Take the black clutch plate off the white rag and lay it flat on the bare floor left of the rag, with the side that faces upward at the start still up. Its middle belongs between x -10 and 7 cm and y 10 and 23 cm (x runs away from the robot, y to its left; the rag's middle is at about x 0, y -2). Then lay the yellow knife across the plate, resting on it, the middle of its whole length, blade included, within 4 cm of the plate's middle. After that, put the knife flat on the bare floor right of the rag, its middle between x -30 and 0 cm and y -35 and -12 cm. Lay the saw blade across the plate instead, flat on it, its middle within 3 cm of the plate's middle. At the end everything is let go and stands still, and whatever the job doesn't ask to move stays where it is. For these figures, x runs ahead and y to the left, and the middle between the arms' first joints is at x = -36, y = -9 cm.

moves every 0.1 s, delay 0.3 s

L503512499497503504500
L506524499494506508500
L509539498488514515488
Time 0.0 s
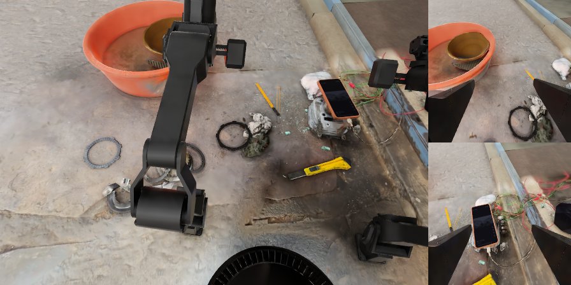C557 R612613370509566574599501487086 L494606388507561579600500491086

L511546497483520520488
L511547497481524521488
L511543497481525520500
L510540497482527518485
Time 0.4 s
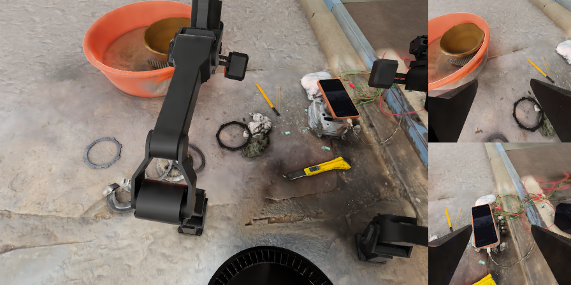C557 R612613370509566574599501487086 L497617387508570571597512478073

L511540496481528516500
L510540497481529514484
L510540497481530512500
L511543497481531509485
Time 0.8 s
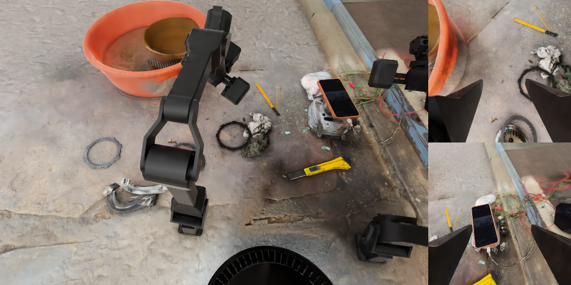C557 R612613370509566574599501487086 L502635386508589546576524440055

L512546496482531507500
L510541497486523504491
L508533498490516502500
L505516499495507501500
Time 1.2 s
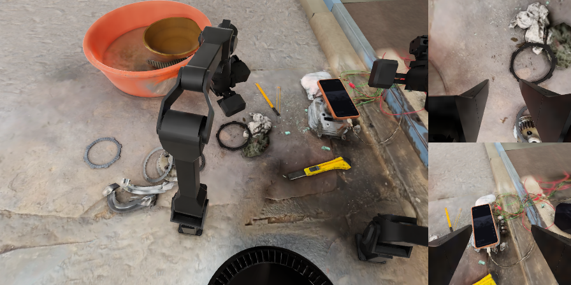C557 R612613370509566574599501487086 L507652384507598517542512410037

L502505500
hold
hold
hold
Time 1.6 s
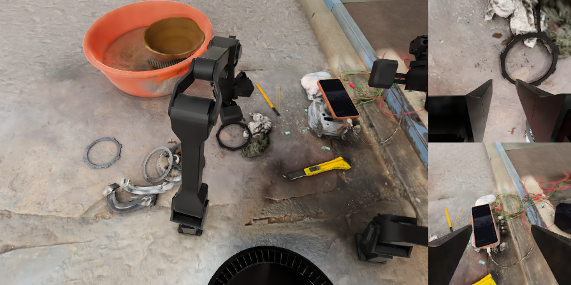C557 R612613370509566574599501487086 L510664383506600503522501403033

hold
L504507501500500498496
L507515501500500497500
L510526501499500497500
L510531502499500497500
L507527501
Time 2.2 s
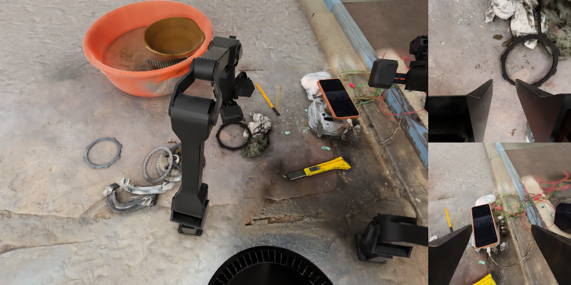C557 R612613370509566574599501487086 L511665383508600503523501403029

L504519501
L501511501
L501508500
L500505499
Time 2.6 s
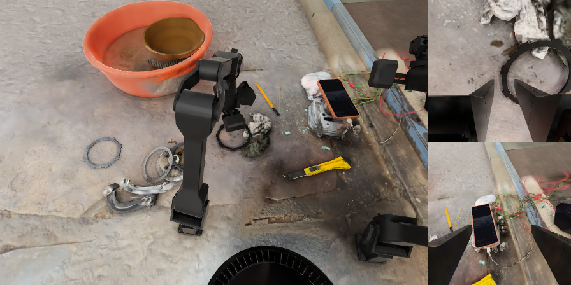C557 R612613370509566574599501487086 L514675384511599502523500403029

L500505499
L500503499499500500472
L500501499499500500472
L500500500500500500485
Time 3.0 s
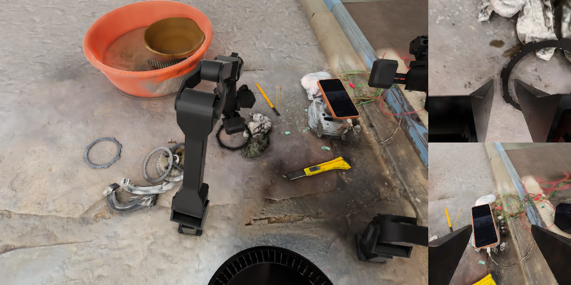C557 R612613370509566574599501487086 L514678384511599502523500403029

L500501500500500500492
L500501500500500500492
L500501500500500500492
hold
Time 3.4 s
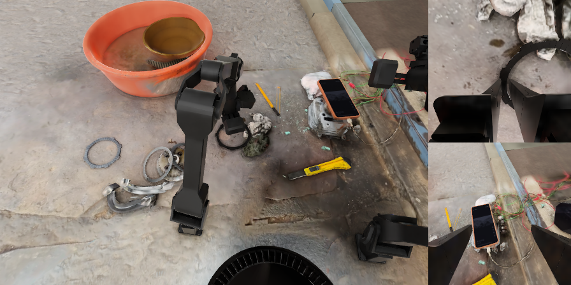C557 R612613370509566574599501487086 L514679384511599502523499403009

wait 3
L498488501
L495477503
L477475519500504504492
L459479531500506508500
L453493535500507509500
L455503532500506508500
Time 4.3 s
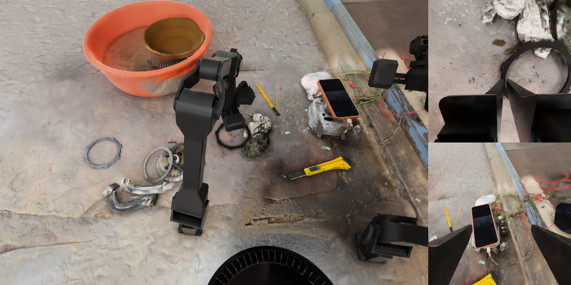C557 R612613370509566574599501487086 L513674385511599501523499403002

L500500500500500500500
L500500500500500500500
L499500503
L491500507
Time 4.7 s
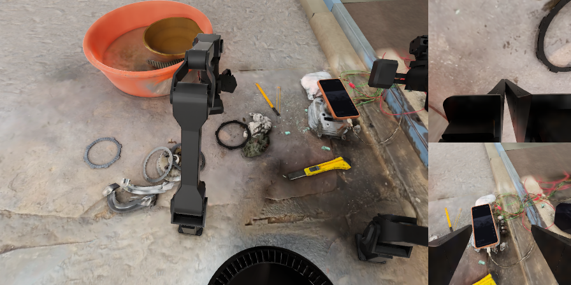C557 R612613370509566574599501487086 L497672396501600500515500401000

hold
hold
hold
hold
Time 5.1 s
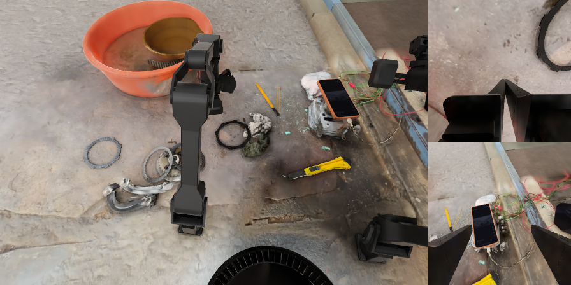C557 R612613370509566574599501487086 L497672396501600500515500401000

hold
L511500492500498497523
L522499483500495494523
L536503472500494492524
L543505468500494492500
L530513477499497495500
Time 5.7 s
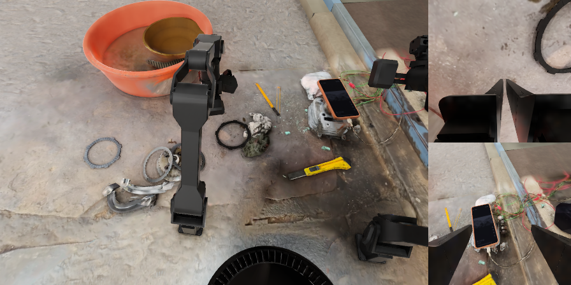C557 R612613370509566574599501487086 L499672394503600500517500401014

L515518490
L504515497
L501509499
L500505500
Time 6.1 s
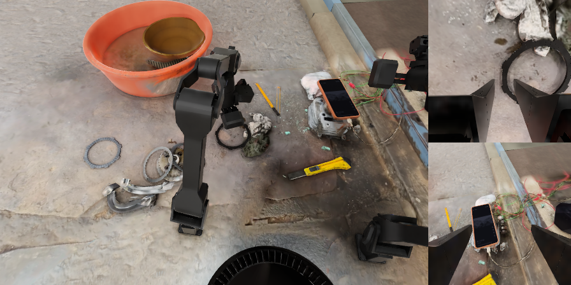C557 R612613370509566574599501487086 L513675385512599500523498403027

L500505500
L500503499500500500473
L500501499500500500473
L500501499500500500486
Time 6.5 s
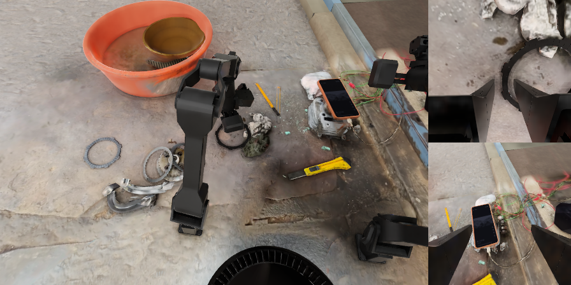C557 R612613370509566574599501487086 L513678385511599501523498403027

L500501499500500500493
L499501499499500500493
L499501499499500500493
hold
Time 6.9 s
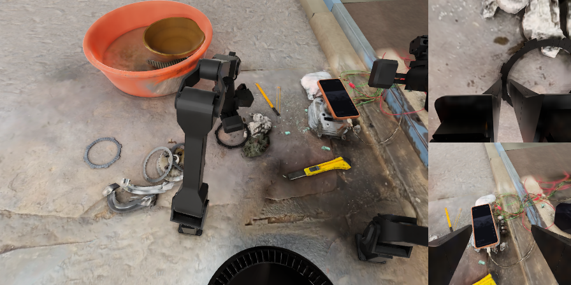C557 R612613370509566574599501487086 L513679385511599501523499403008

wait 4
L500493500
L499487500
L491479508501501502493
L483473515501502504493
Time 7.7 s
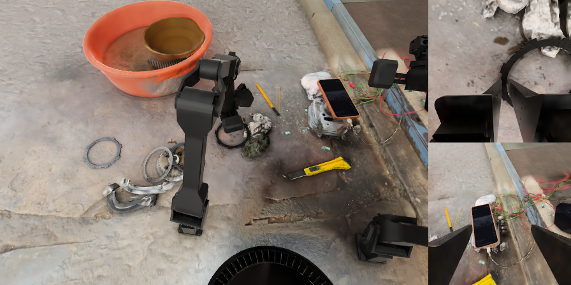C557 R612613370509566574599501487086 L513679385512599501523498403008

L471481524502504506493
L462491528502505508493
L462502528501505507493
L467507526501504506493
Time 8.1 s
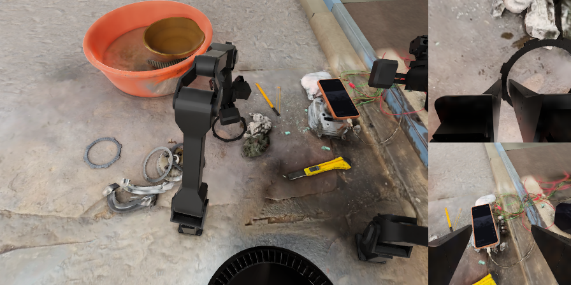C557 R612613370509566574599501487086 L508671388508600500521498402008

L480513516501502503493
L490514509
L497512504
L499509503
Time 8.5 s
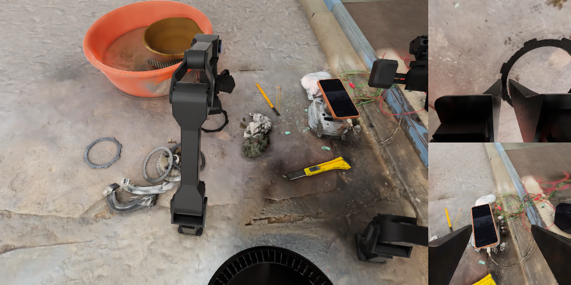C557 R612613370509566574599501487086 L495673397500600500515500401008

L500504502
hold
L500498501
L500498501
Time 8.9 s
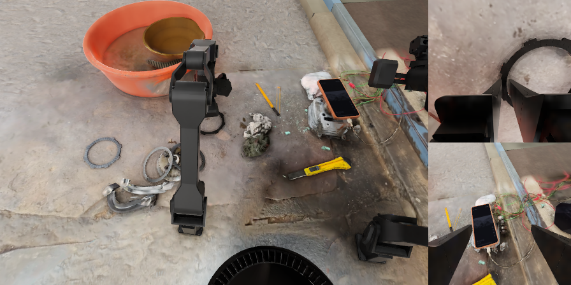C557 R612613370509566574599501487086 L493678398499600500515500401008

L500498502
L500498502
hold
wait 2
L500501499500500500519
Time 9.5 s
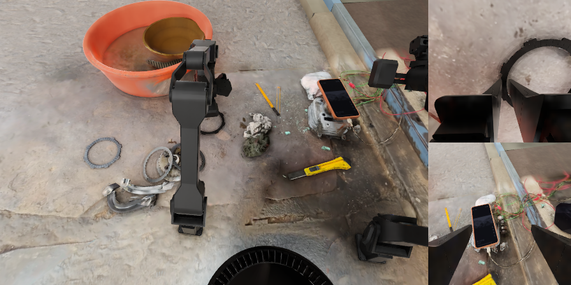C557 R612613370509566574599501487086 L493678399499600501515501401008

L500500500500500500519
L500500500500500500517
hold
L501487499
L502473498
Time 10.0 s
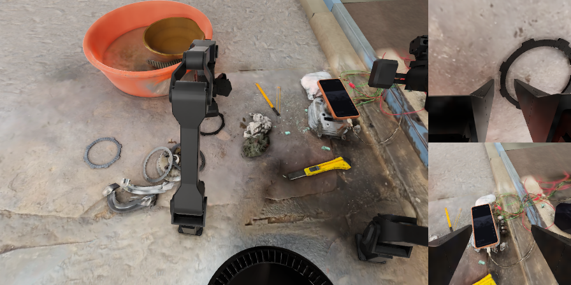C557 R612613370509566574599501487086 L493678399499600501515501401028

L518462487501499498500
L535460475501499496500
L551476464501498493500
L557493459502497491500
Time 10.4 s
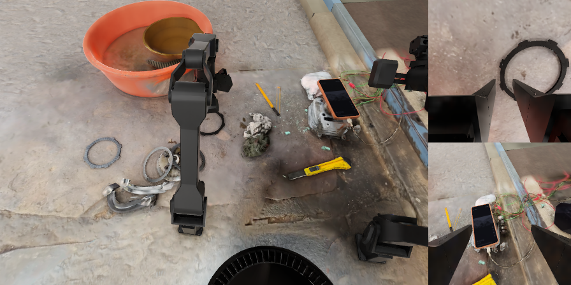C557 R612613370509566574599501487086 L494671398499600501515501401024

L559502457502496490510
L559501457502495489510
L559500457502495488511
L559501457502495488505
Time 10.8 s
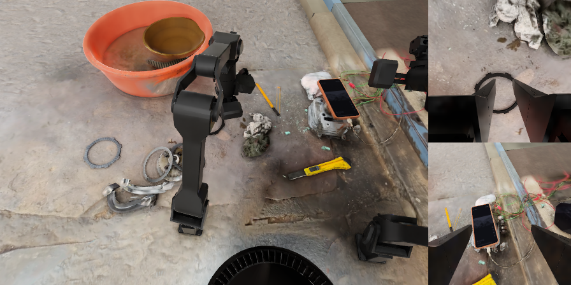C557 R612613370509566574599501487086 L514663384509600503518502402027

L560501457501496489510
L559501456501496489507
L559501456501496490511
L559501456501497492506
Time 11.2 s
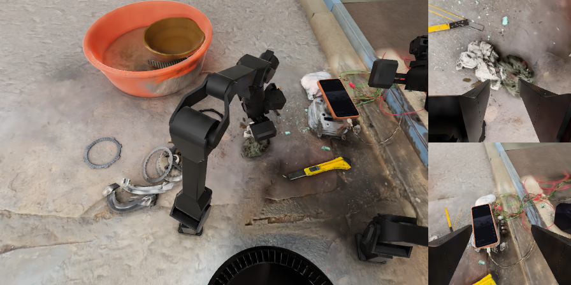C557 R612613370509566574599501487086 L538663367523597508525502403041

L558500458501498495511
L557501458500499498506
L545501467500499499505
L533500476
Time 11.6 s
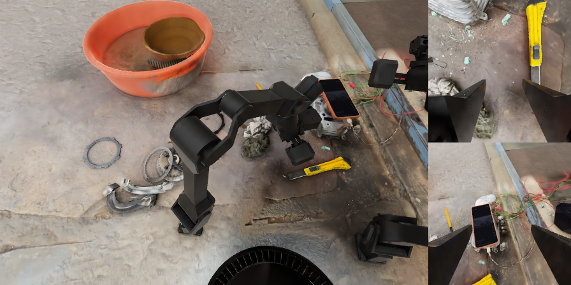C557 R612613370509566574599501487086 L562663350535593511529501404054

L515500490
L505500496
hold
hold
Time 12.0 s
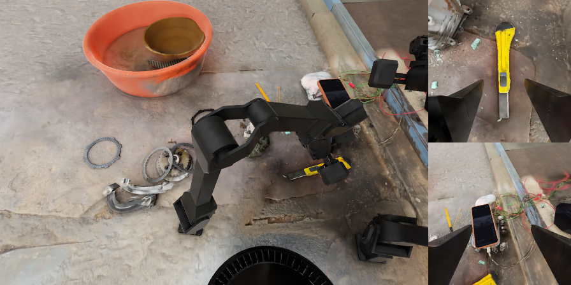C557 R612613370509566574599501487086 L578663338536593512530501405060

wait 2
L507507502500500500494
L513514505500499500494
L519523506500499500495
L520527507
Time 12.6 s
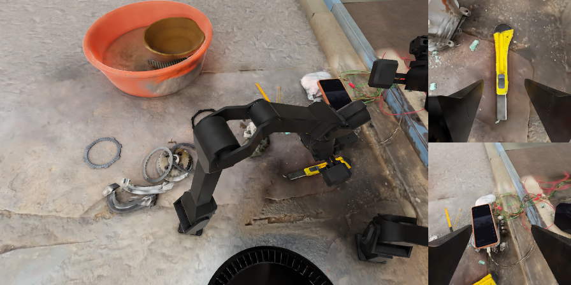C557 R612613370509566574599501487086 L579664338535593513531501405057

L515524505
L511518503
L507512503
L505508502
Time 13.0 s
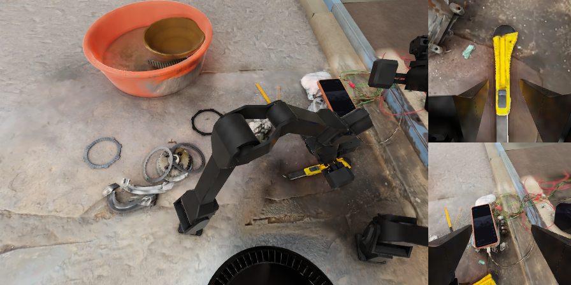C557 R612613370509566574599501487086 L585673340535593513531501405047

L503503502500500499463
L501501500500500500463
L500501500500500500477
L500500499500500500486
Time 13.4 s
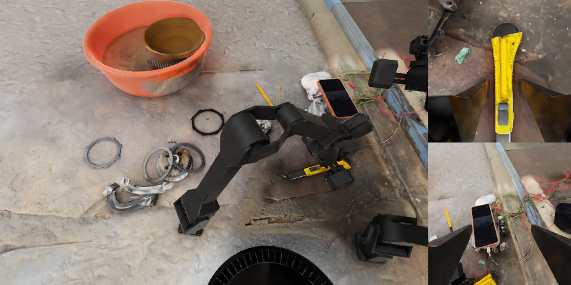C557 R612613370509566574599501487086 L587678341535593513532501405042

L500501500500499500486
L500501500500500500486
hold
hold
hold
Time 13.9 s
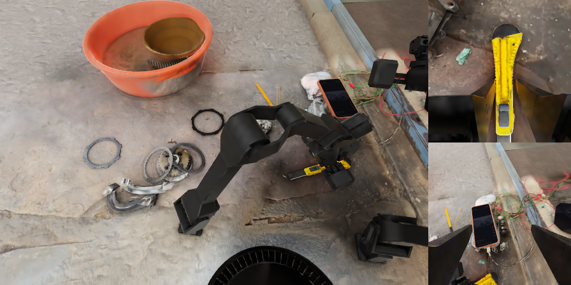C557 R612613370509566574599501487086 L588678341535593513532501405027

hold
L496488499
L492477499
L474468507
L460464515
L447477524
L442491530
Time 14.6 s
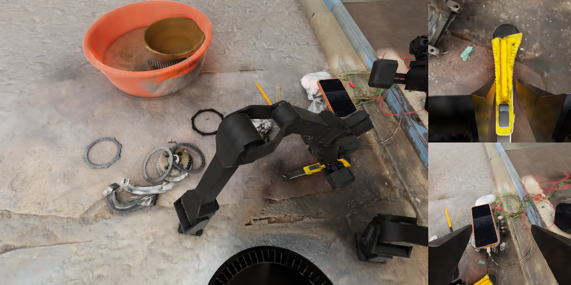C557 R612613370509566574599501487086 L585672341535593513532501405027

L439500533
L439499533501500501490
L439499533
L440499533
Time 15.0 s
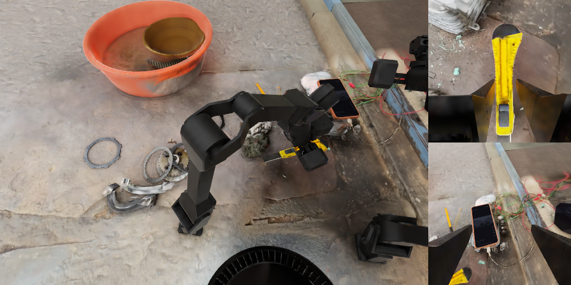C557 R612613370509566574599501487086 L564665351535593513532501405027

L439500533
L440500533
L439500533500501501490
L439499534
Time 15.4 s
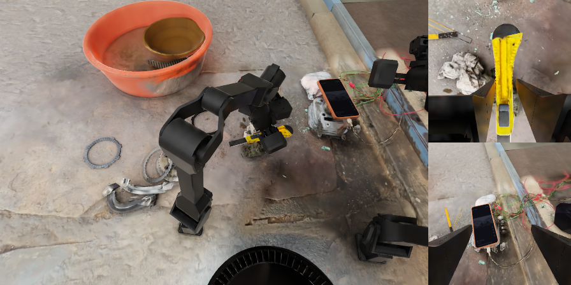C557 R612613370509566574599501487086 L539665364534593512533501405027

L439500533
L440501533
L452511527
L464521521
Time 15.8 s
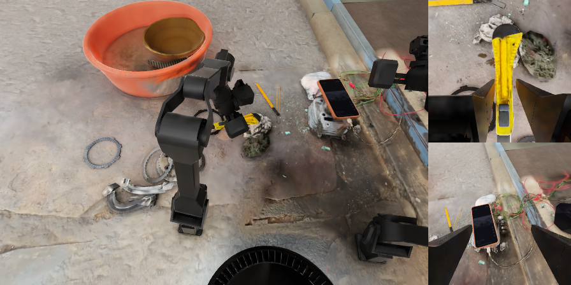C557 R612613370509566574599501487086 L515665377534593511532500405027

L481523511
L492519506
L499514501
L499510501
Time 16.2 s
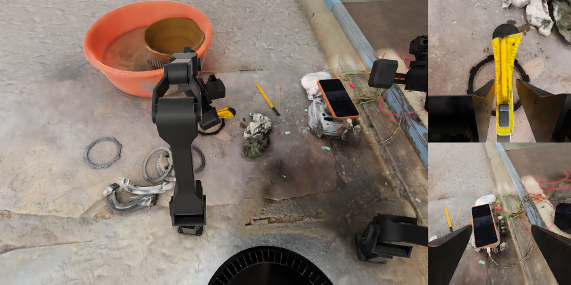C557 R612613370509566574599501487086 L497671386535593511532499405027

L500504501
hold
hold
hold
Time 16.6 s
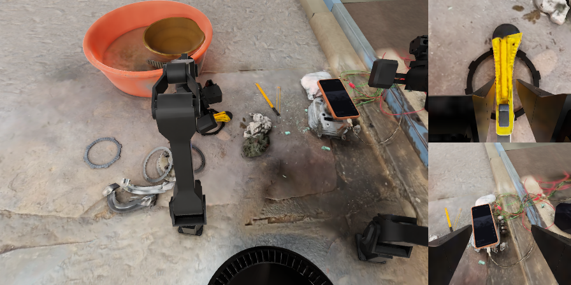C557 R612613370509566574599501487086 L496676386535593511531499405027

L500499501501500500524
L500500501501500500524
L500500500501500500519
L500499500
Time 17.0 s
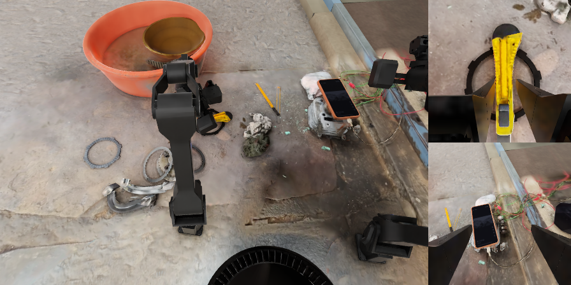C557 R612613370509566574599501487086 L496676386535593511531500405029

L498492499
L494486498
L493482498
L493482498
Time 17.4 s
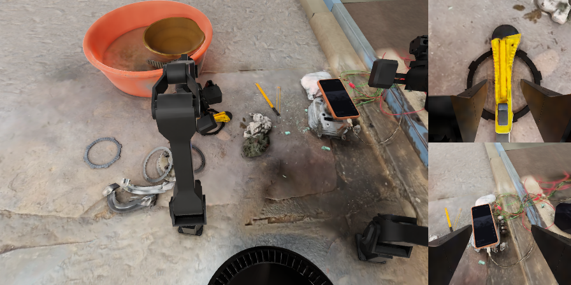C557 R612613370509566574599501487086 L496676387535593512531500405048

L496489499
L499497500
hold
hold
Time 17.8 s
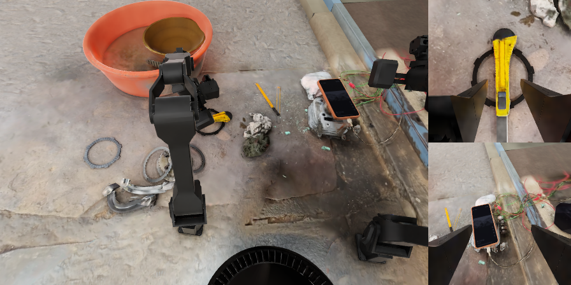C557 R612613370509566574599501487086 L493670386535593512532500405048

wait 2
L502507501
L505514503
L506516503
L505515503
L504512502
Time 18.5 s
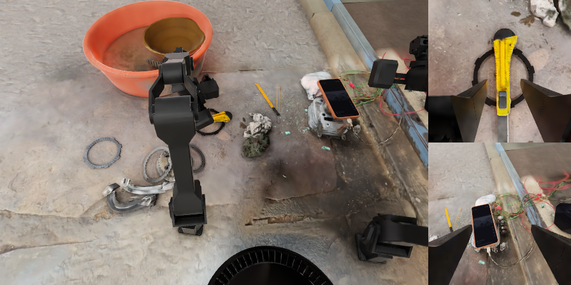C557 R612613370509566574599501487086 L494671386535593512531501405048

L503509501
L502504501499500500465
L500501501500500500465
L500500501500500500477
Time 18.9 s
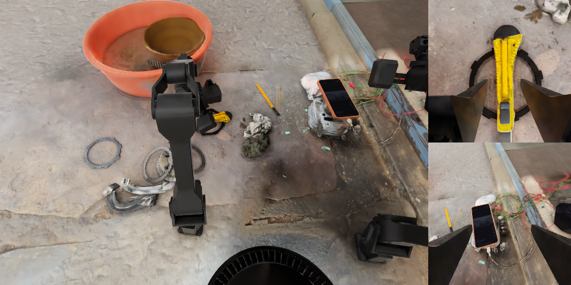C557 R612613370509566574599501487086 L496676387535593512531501405048

L500500500500500500486
L500500500500500500486
L500500500500500500486
hold
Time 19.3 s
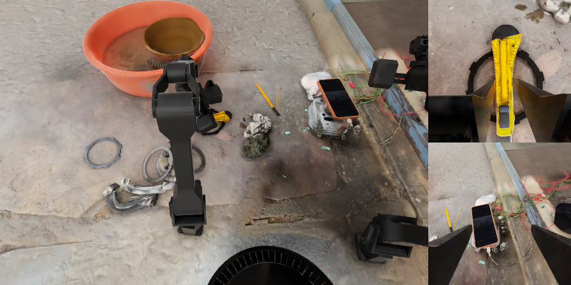C557 R612613370509566574599501487086 L496677387535593512531500405027

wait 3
L501488499
L503475498
L521468488
L538468477
L553482468500499500490
L557494464
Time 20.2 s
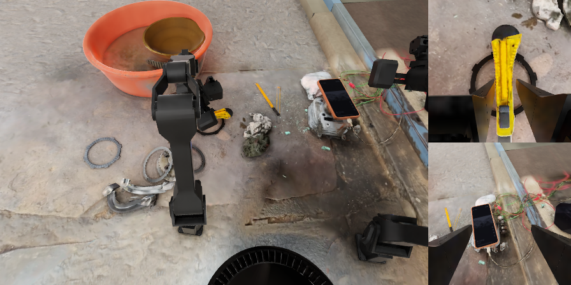C557 R612613370509566574599501487086 L498671386535593511531500405027

L559501462500498499490
L559501463
L560501463500498499490
L559500463
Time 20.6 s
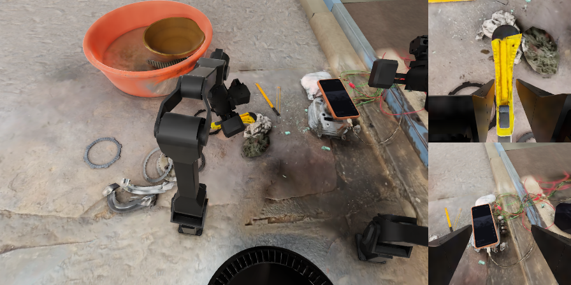C557 R612613370509566574599501487086 L518665374534593512532500405027

L559500462500498500490
L559501462
L560502463500498499490
L560502463
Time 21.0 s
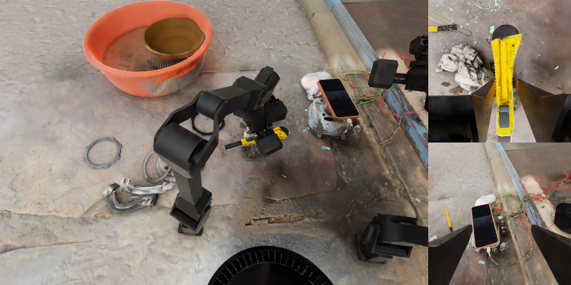C557 R612613370509566574599501487086 L542665359534593513534501406027

L550512472
L540521480
L523524491
L513520496
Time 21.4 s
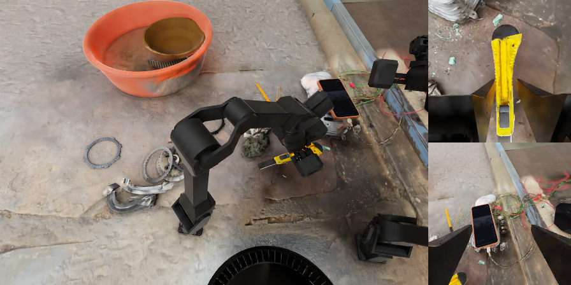C557 R612613370509566574599501487086 L565667344534593514536501407027

L505514501
L503510501
L501505500
hold
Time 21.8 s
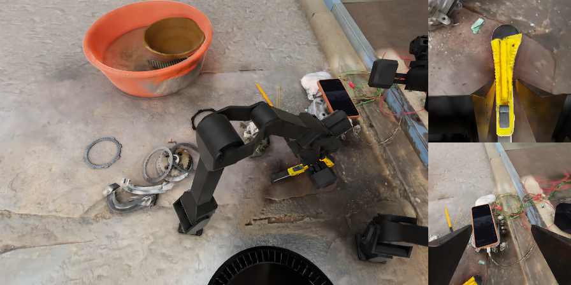C557 R612613370509566574599501487086 L574675341534593514536501407027

hold
hold
hold
L500500500500500500520
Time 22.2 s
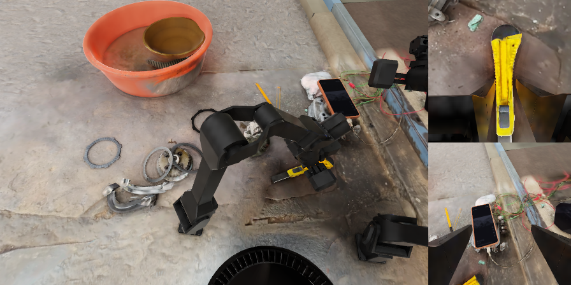C557 R612613370509566574599501487086 L574677341534593514536501407027

L500500500500500500520
L500500500500500500516
L500499500
L496489500
L492478500
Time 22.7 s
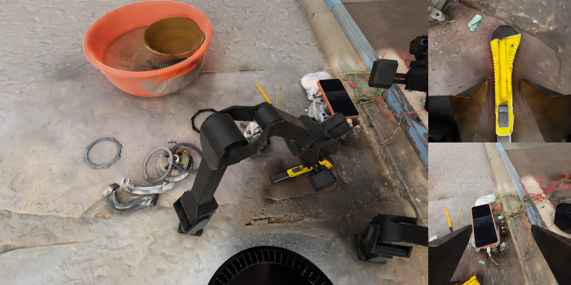C557 R612613370509566574599501487086 L574677341534593514536501407048

L484469516498490501500
L478466532496480503500
L480474543495471504500
L485487545495467504500
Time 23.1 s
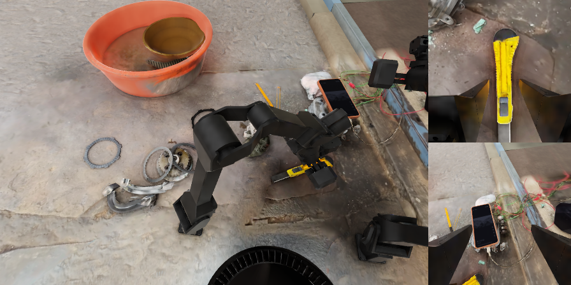C557 R612613370509566574599501487086 L572672342534593515538501407044

L488495544496465504500
L488496542497464503500
L489497539498464502500
L489498539499464502500
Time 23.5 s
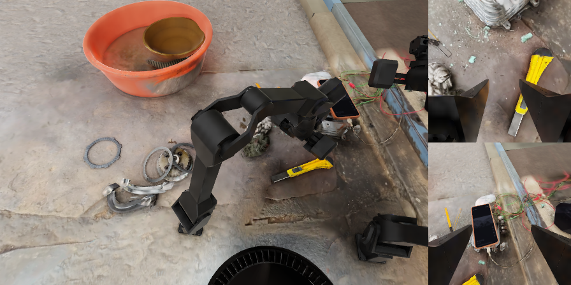C557 R612613370509566574599501487086 L565663358522595520571499429044

L489498540501465502500
L488499540502465501500
L487500543503465500500
L487501545504465500500
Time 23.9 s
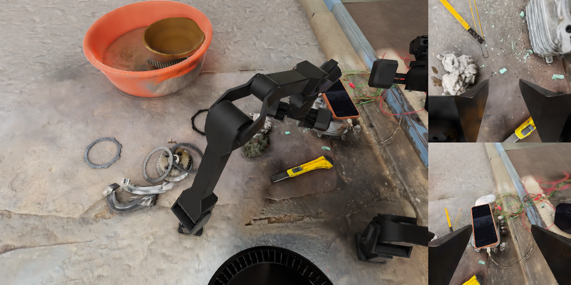C557 R612613370509566574599501487086 L559662374507596526596501472044

L486501552505469500496
L484502557505472500500
L487501547503485499500
L491501534501495500500
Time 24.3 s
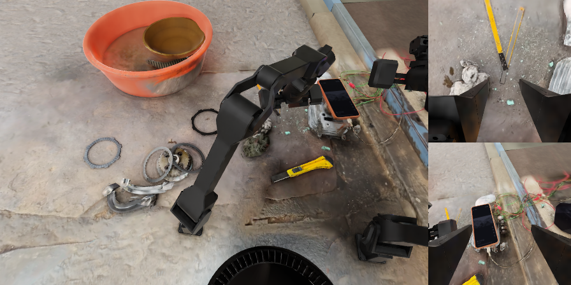C557 R612613370509566574599501487086 L554662392492595531598502520044

L497501516
L499501505
hold
hold
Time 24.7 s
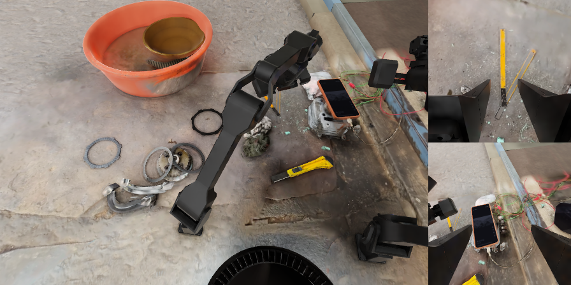C557 R612613370509566574599501487086 L549663408486594532592501538040

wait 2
L499509501500500500488
L499517502500500500488
L498526505500501500494
L498529508
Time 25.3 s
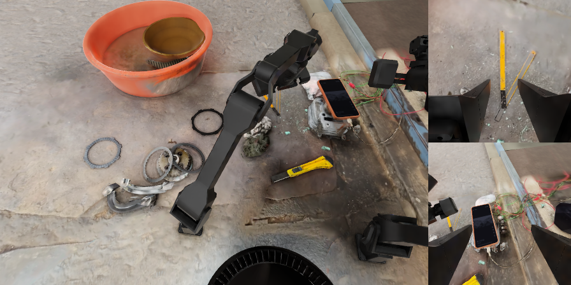C557 R612613370509566574599501487086 L549664409486594532593501538035

L498525507
L498518506
L499510503
L500507501
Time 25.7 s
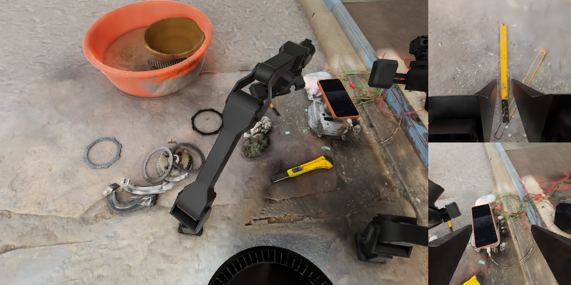C557 R612613370509566574599501487086 L548674411486594532593501538023

L500504500
L500504500
L500503500500500500476
L500503500500500500476
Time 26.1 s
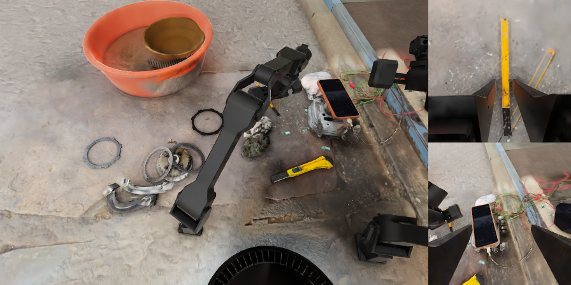C557 R612613370509566574599501487086 L547678412486594533593501538024

L499502500500500500489
L503498499500501499492
L501500498499501500492
L501501499499500500492
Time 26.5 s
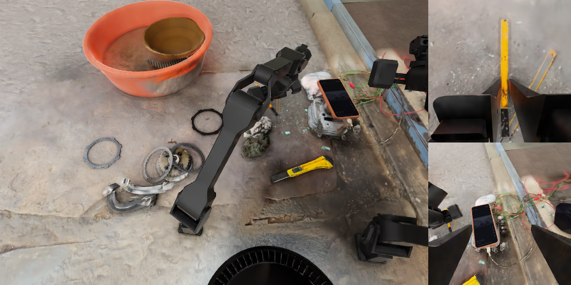C557 R612613370509566574599501487086 L547678412485593533592501538009

hold
hold
hold
hold
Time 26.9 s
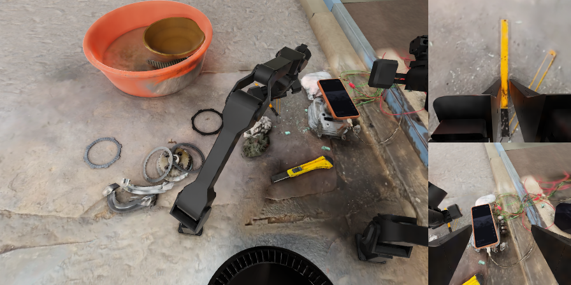C557 R612613370509566574599501487086 L547678412486593533592501538009

L498489500
L497478501
L478469495
L461466487501501500492
L446480477501502500492
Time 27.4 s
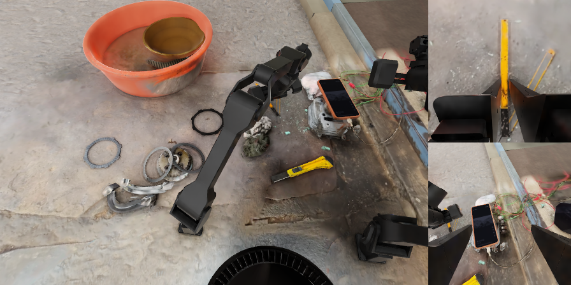C557 R612613370509566574599501487086 L547676411486594532593501538009

L440494472500503501492
L438501470500503501492
L438500470500503501492
L439500470500503500492
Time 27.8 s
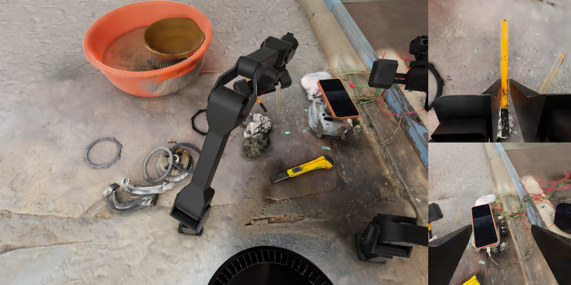C557 R612613370509566574599501487086 L531666405486594532593501536009

L438501470500503500492
L448509475
L459517480
L478519489
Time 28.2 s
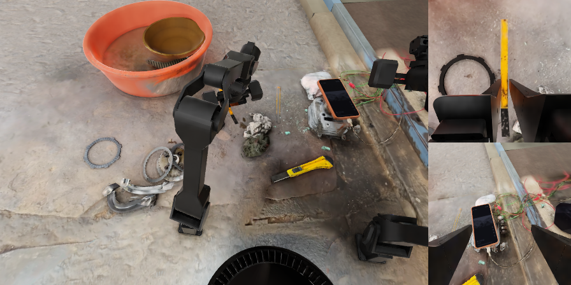C557 R612613370509566574599501487086 L507666392488594532595502532009

L489518496
L498513500
L498510500
L499504501
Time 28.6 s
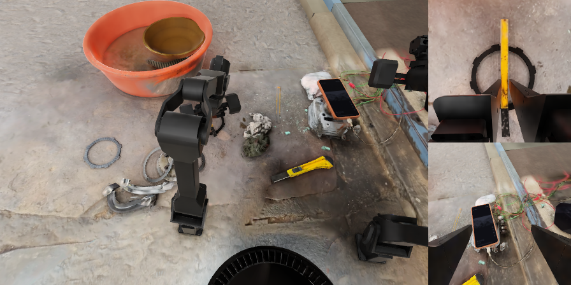C557 R612613370509566574599501487086 L493672385488594532595501531009

hold
hold
hold
hold
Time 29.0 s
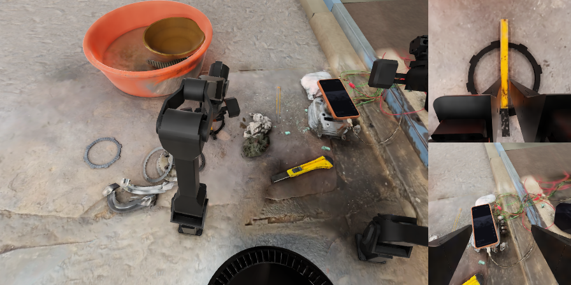C557 R612613370509566574599501487086 L492676385489594532595501531009

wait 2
L499500500500500501521
L500500500500500501521
L500500500500500500519
hold
L500487499
L500473498
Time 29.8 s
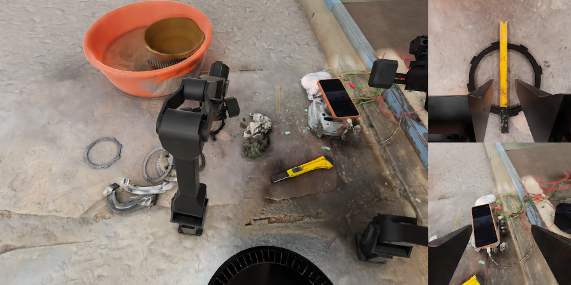C557 R612613370509566574599501487086 L492676385488594532595502531031

L502451495500500500525
L503438492500500500525
L503445492501500500534
L502461492500500500518
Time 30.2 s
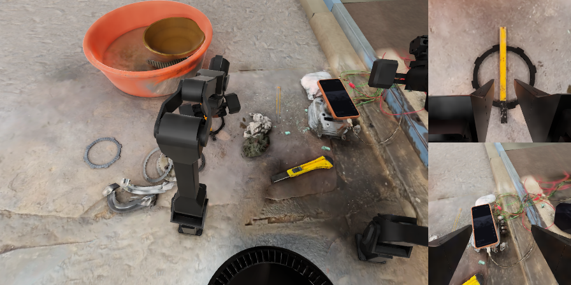C557 R612613370509566574599501487086 L492668385488594532595501531034

L501481496500500500512
L501493499
hold
hold
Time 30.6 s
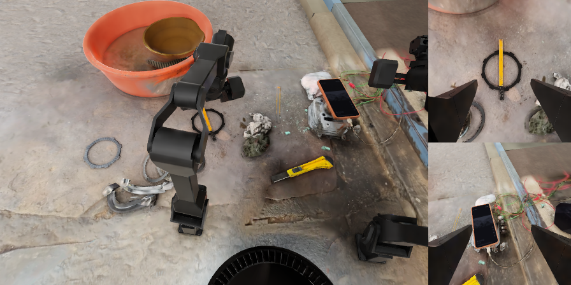C557 R612613370509566574599501487086 L493650382488594532595502531076

hold
hold
hold
hold
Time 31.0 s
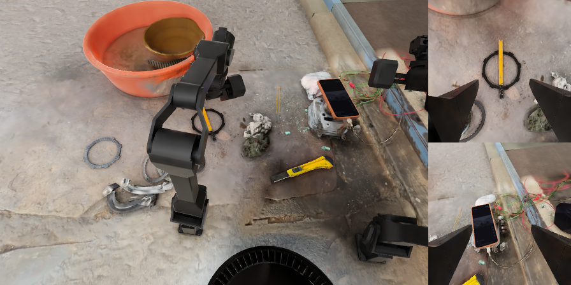C557 R612613370509566574599501487086 L494649382488594532595502531074

hold
hold
hold
hold
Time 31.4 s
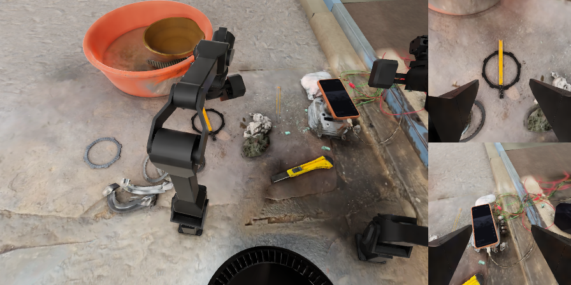C557 R612613370509566574599501487086 L494649382488594532595502531074

hold
hold
hold
hold
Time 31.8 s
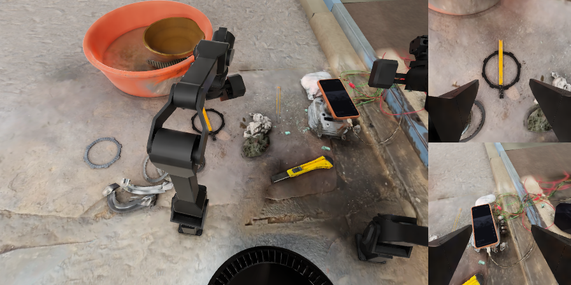C557 R612613370509566574599501487086 L494649382488594532595502531074

done
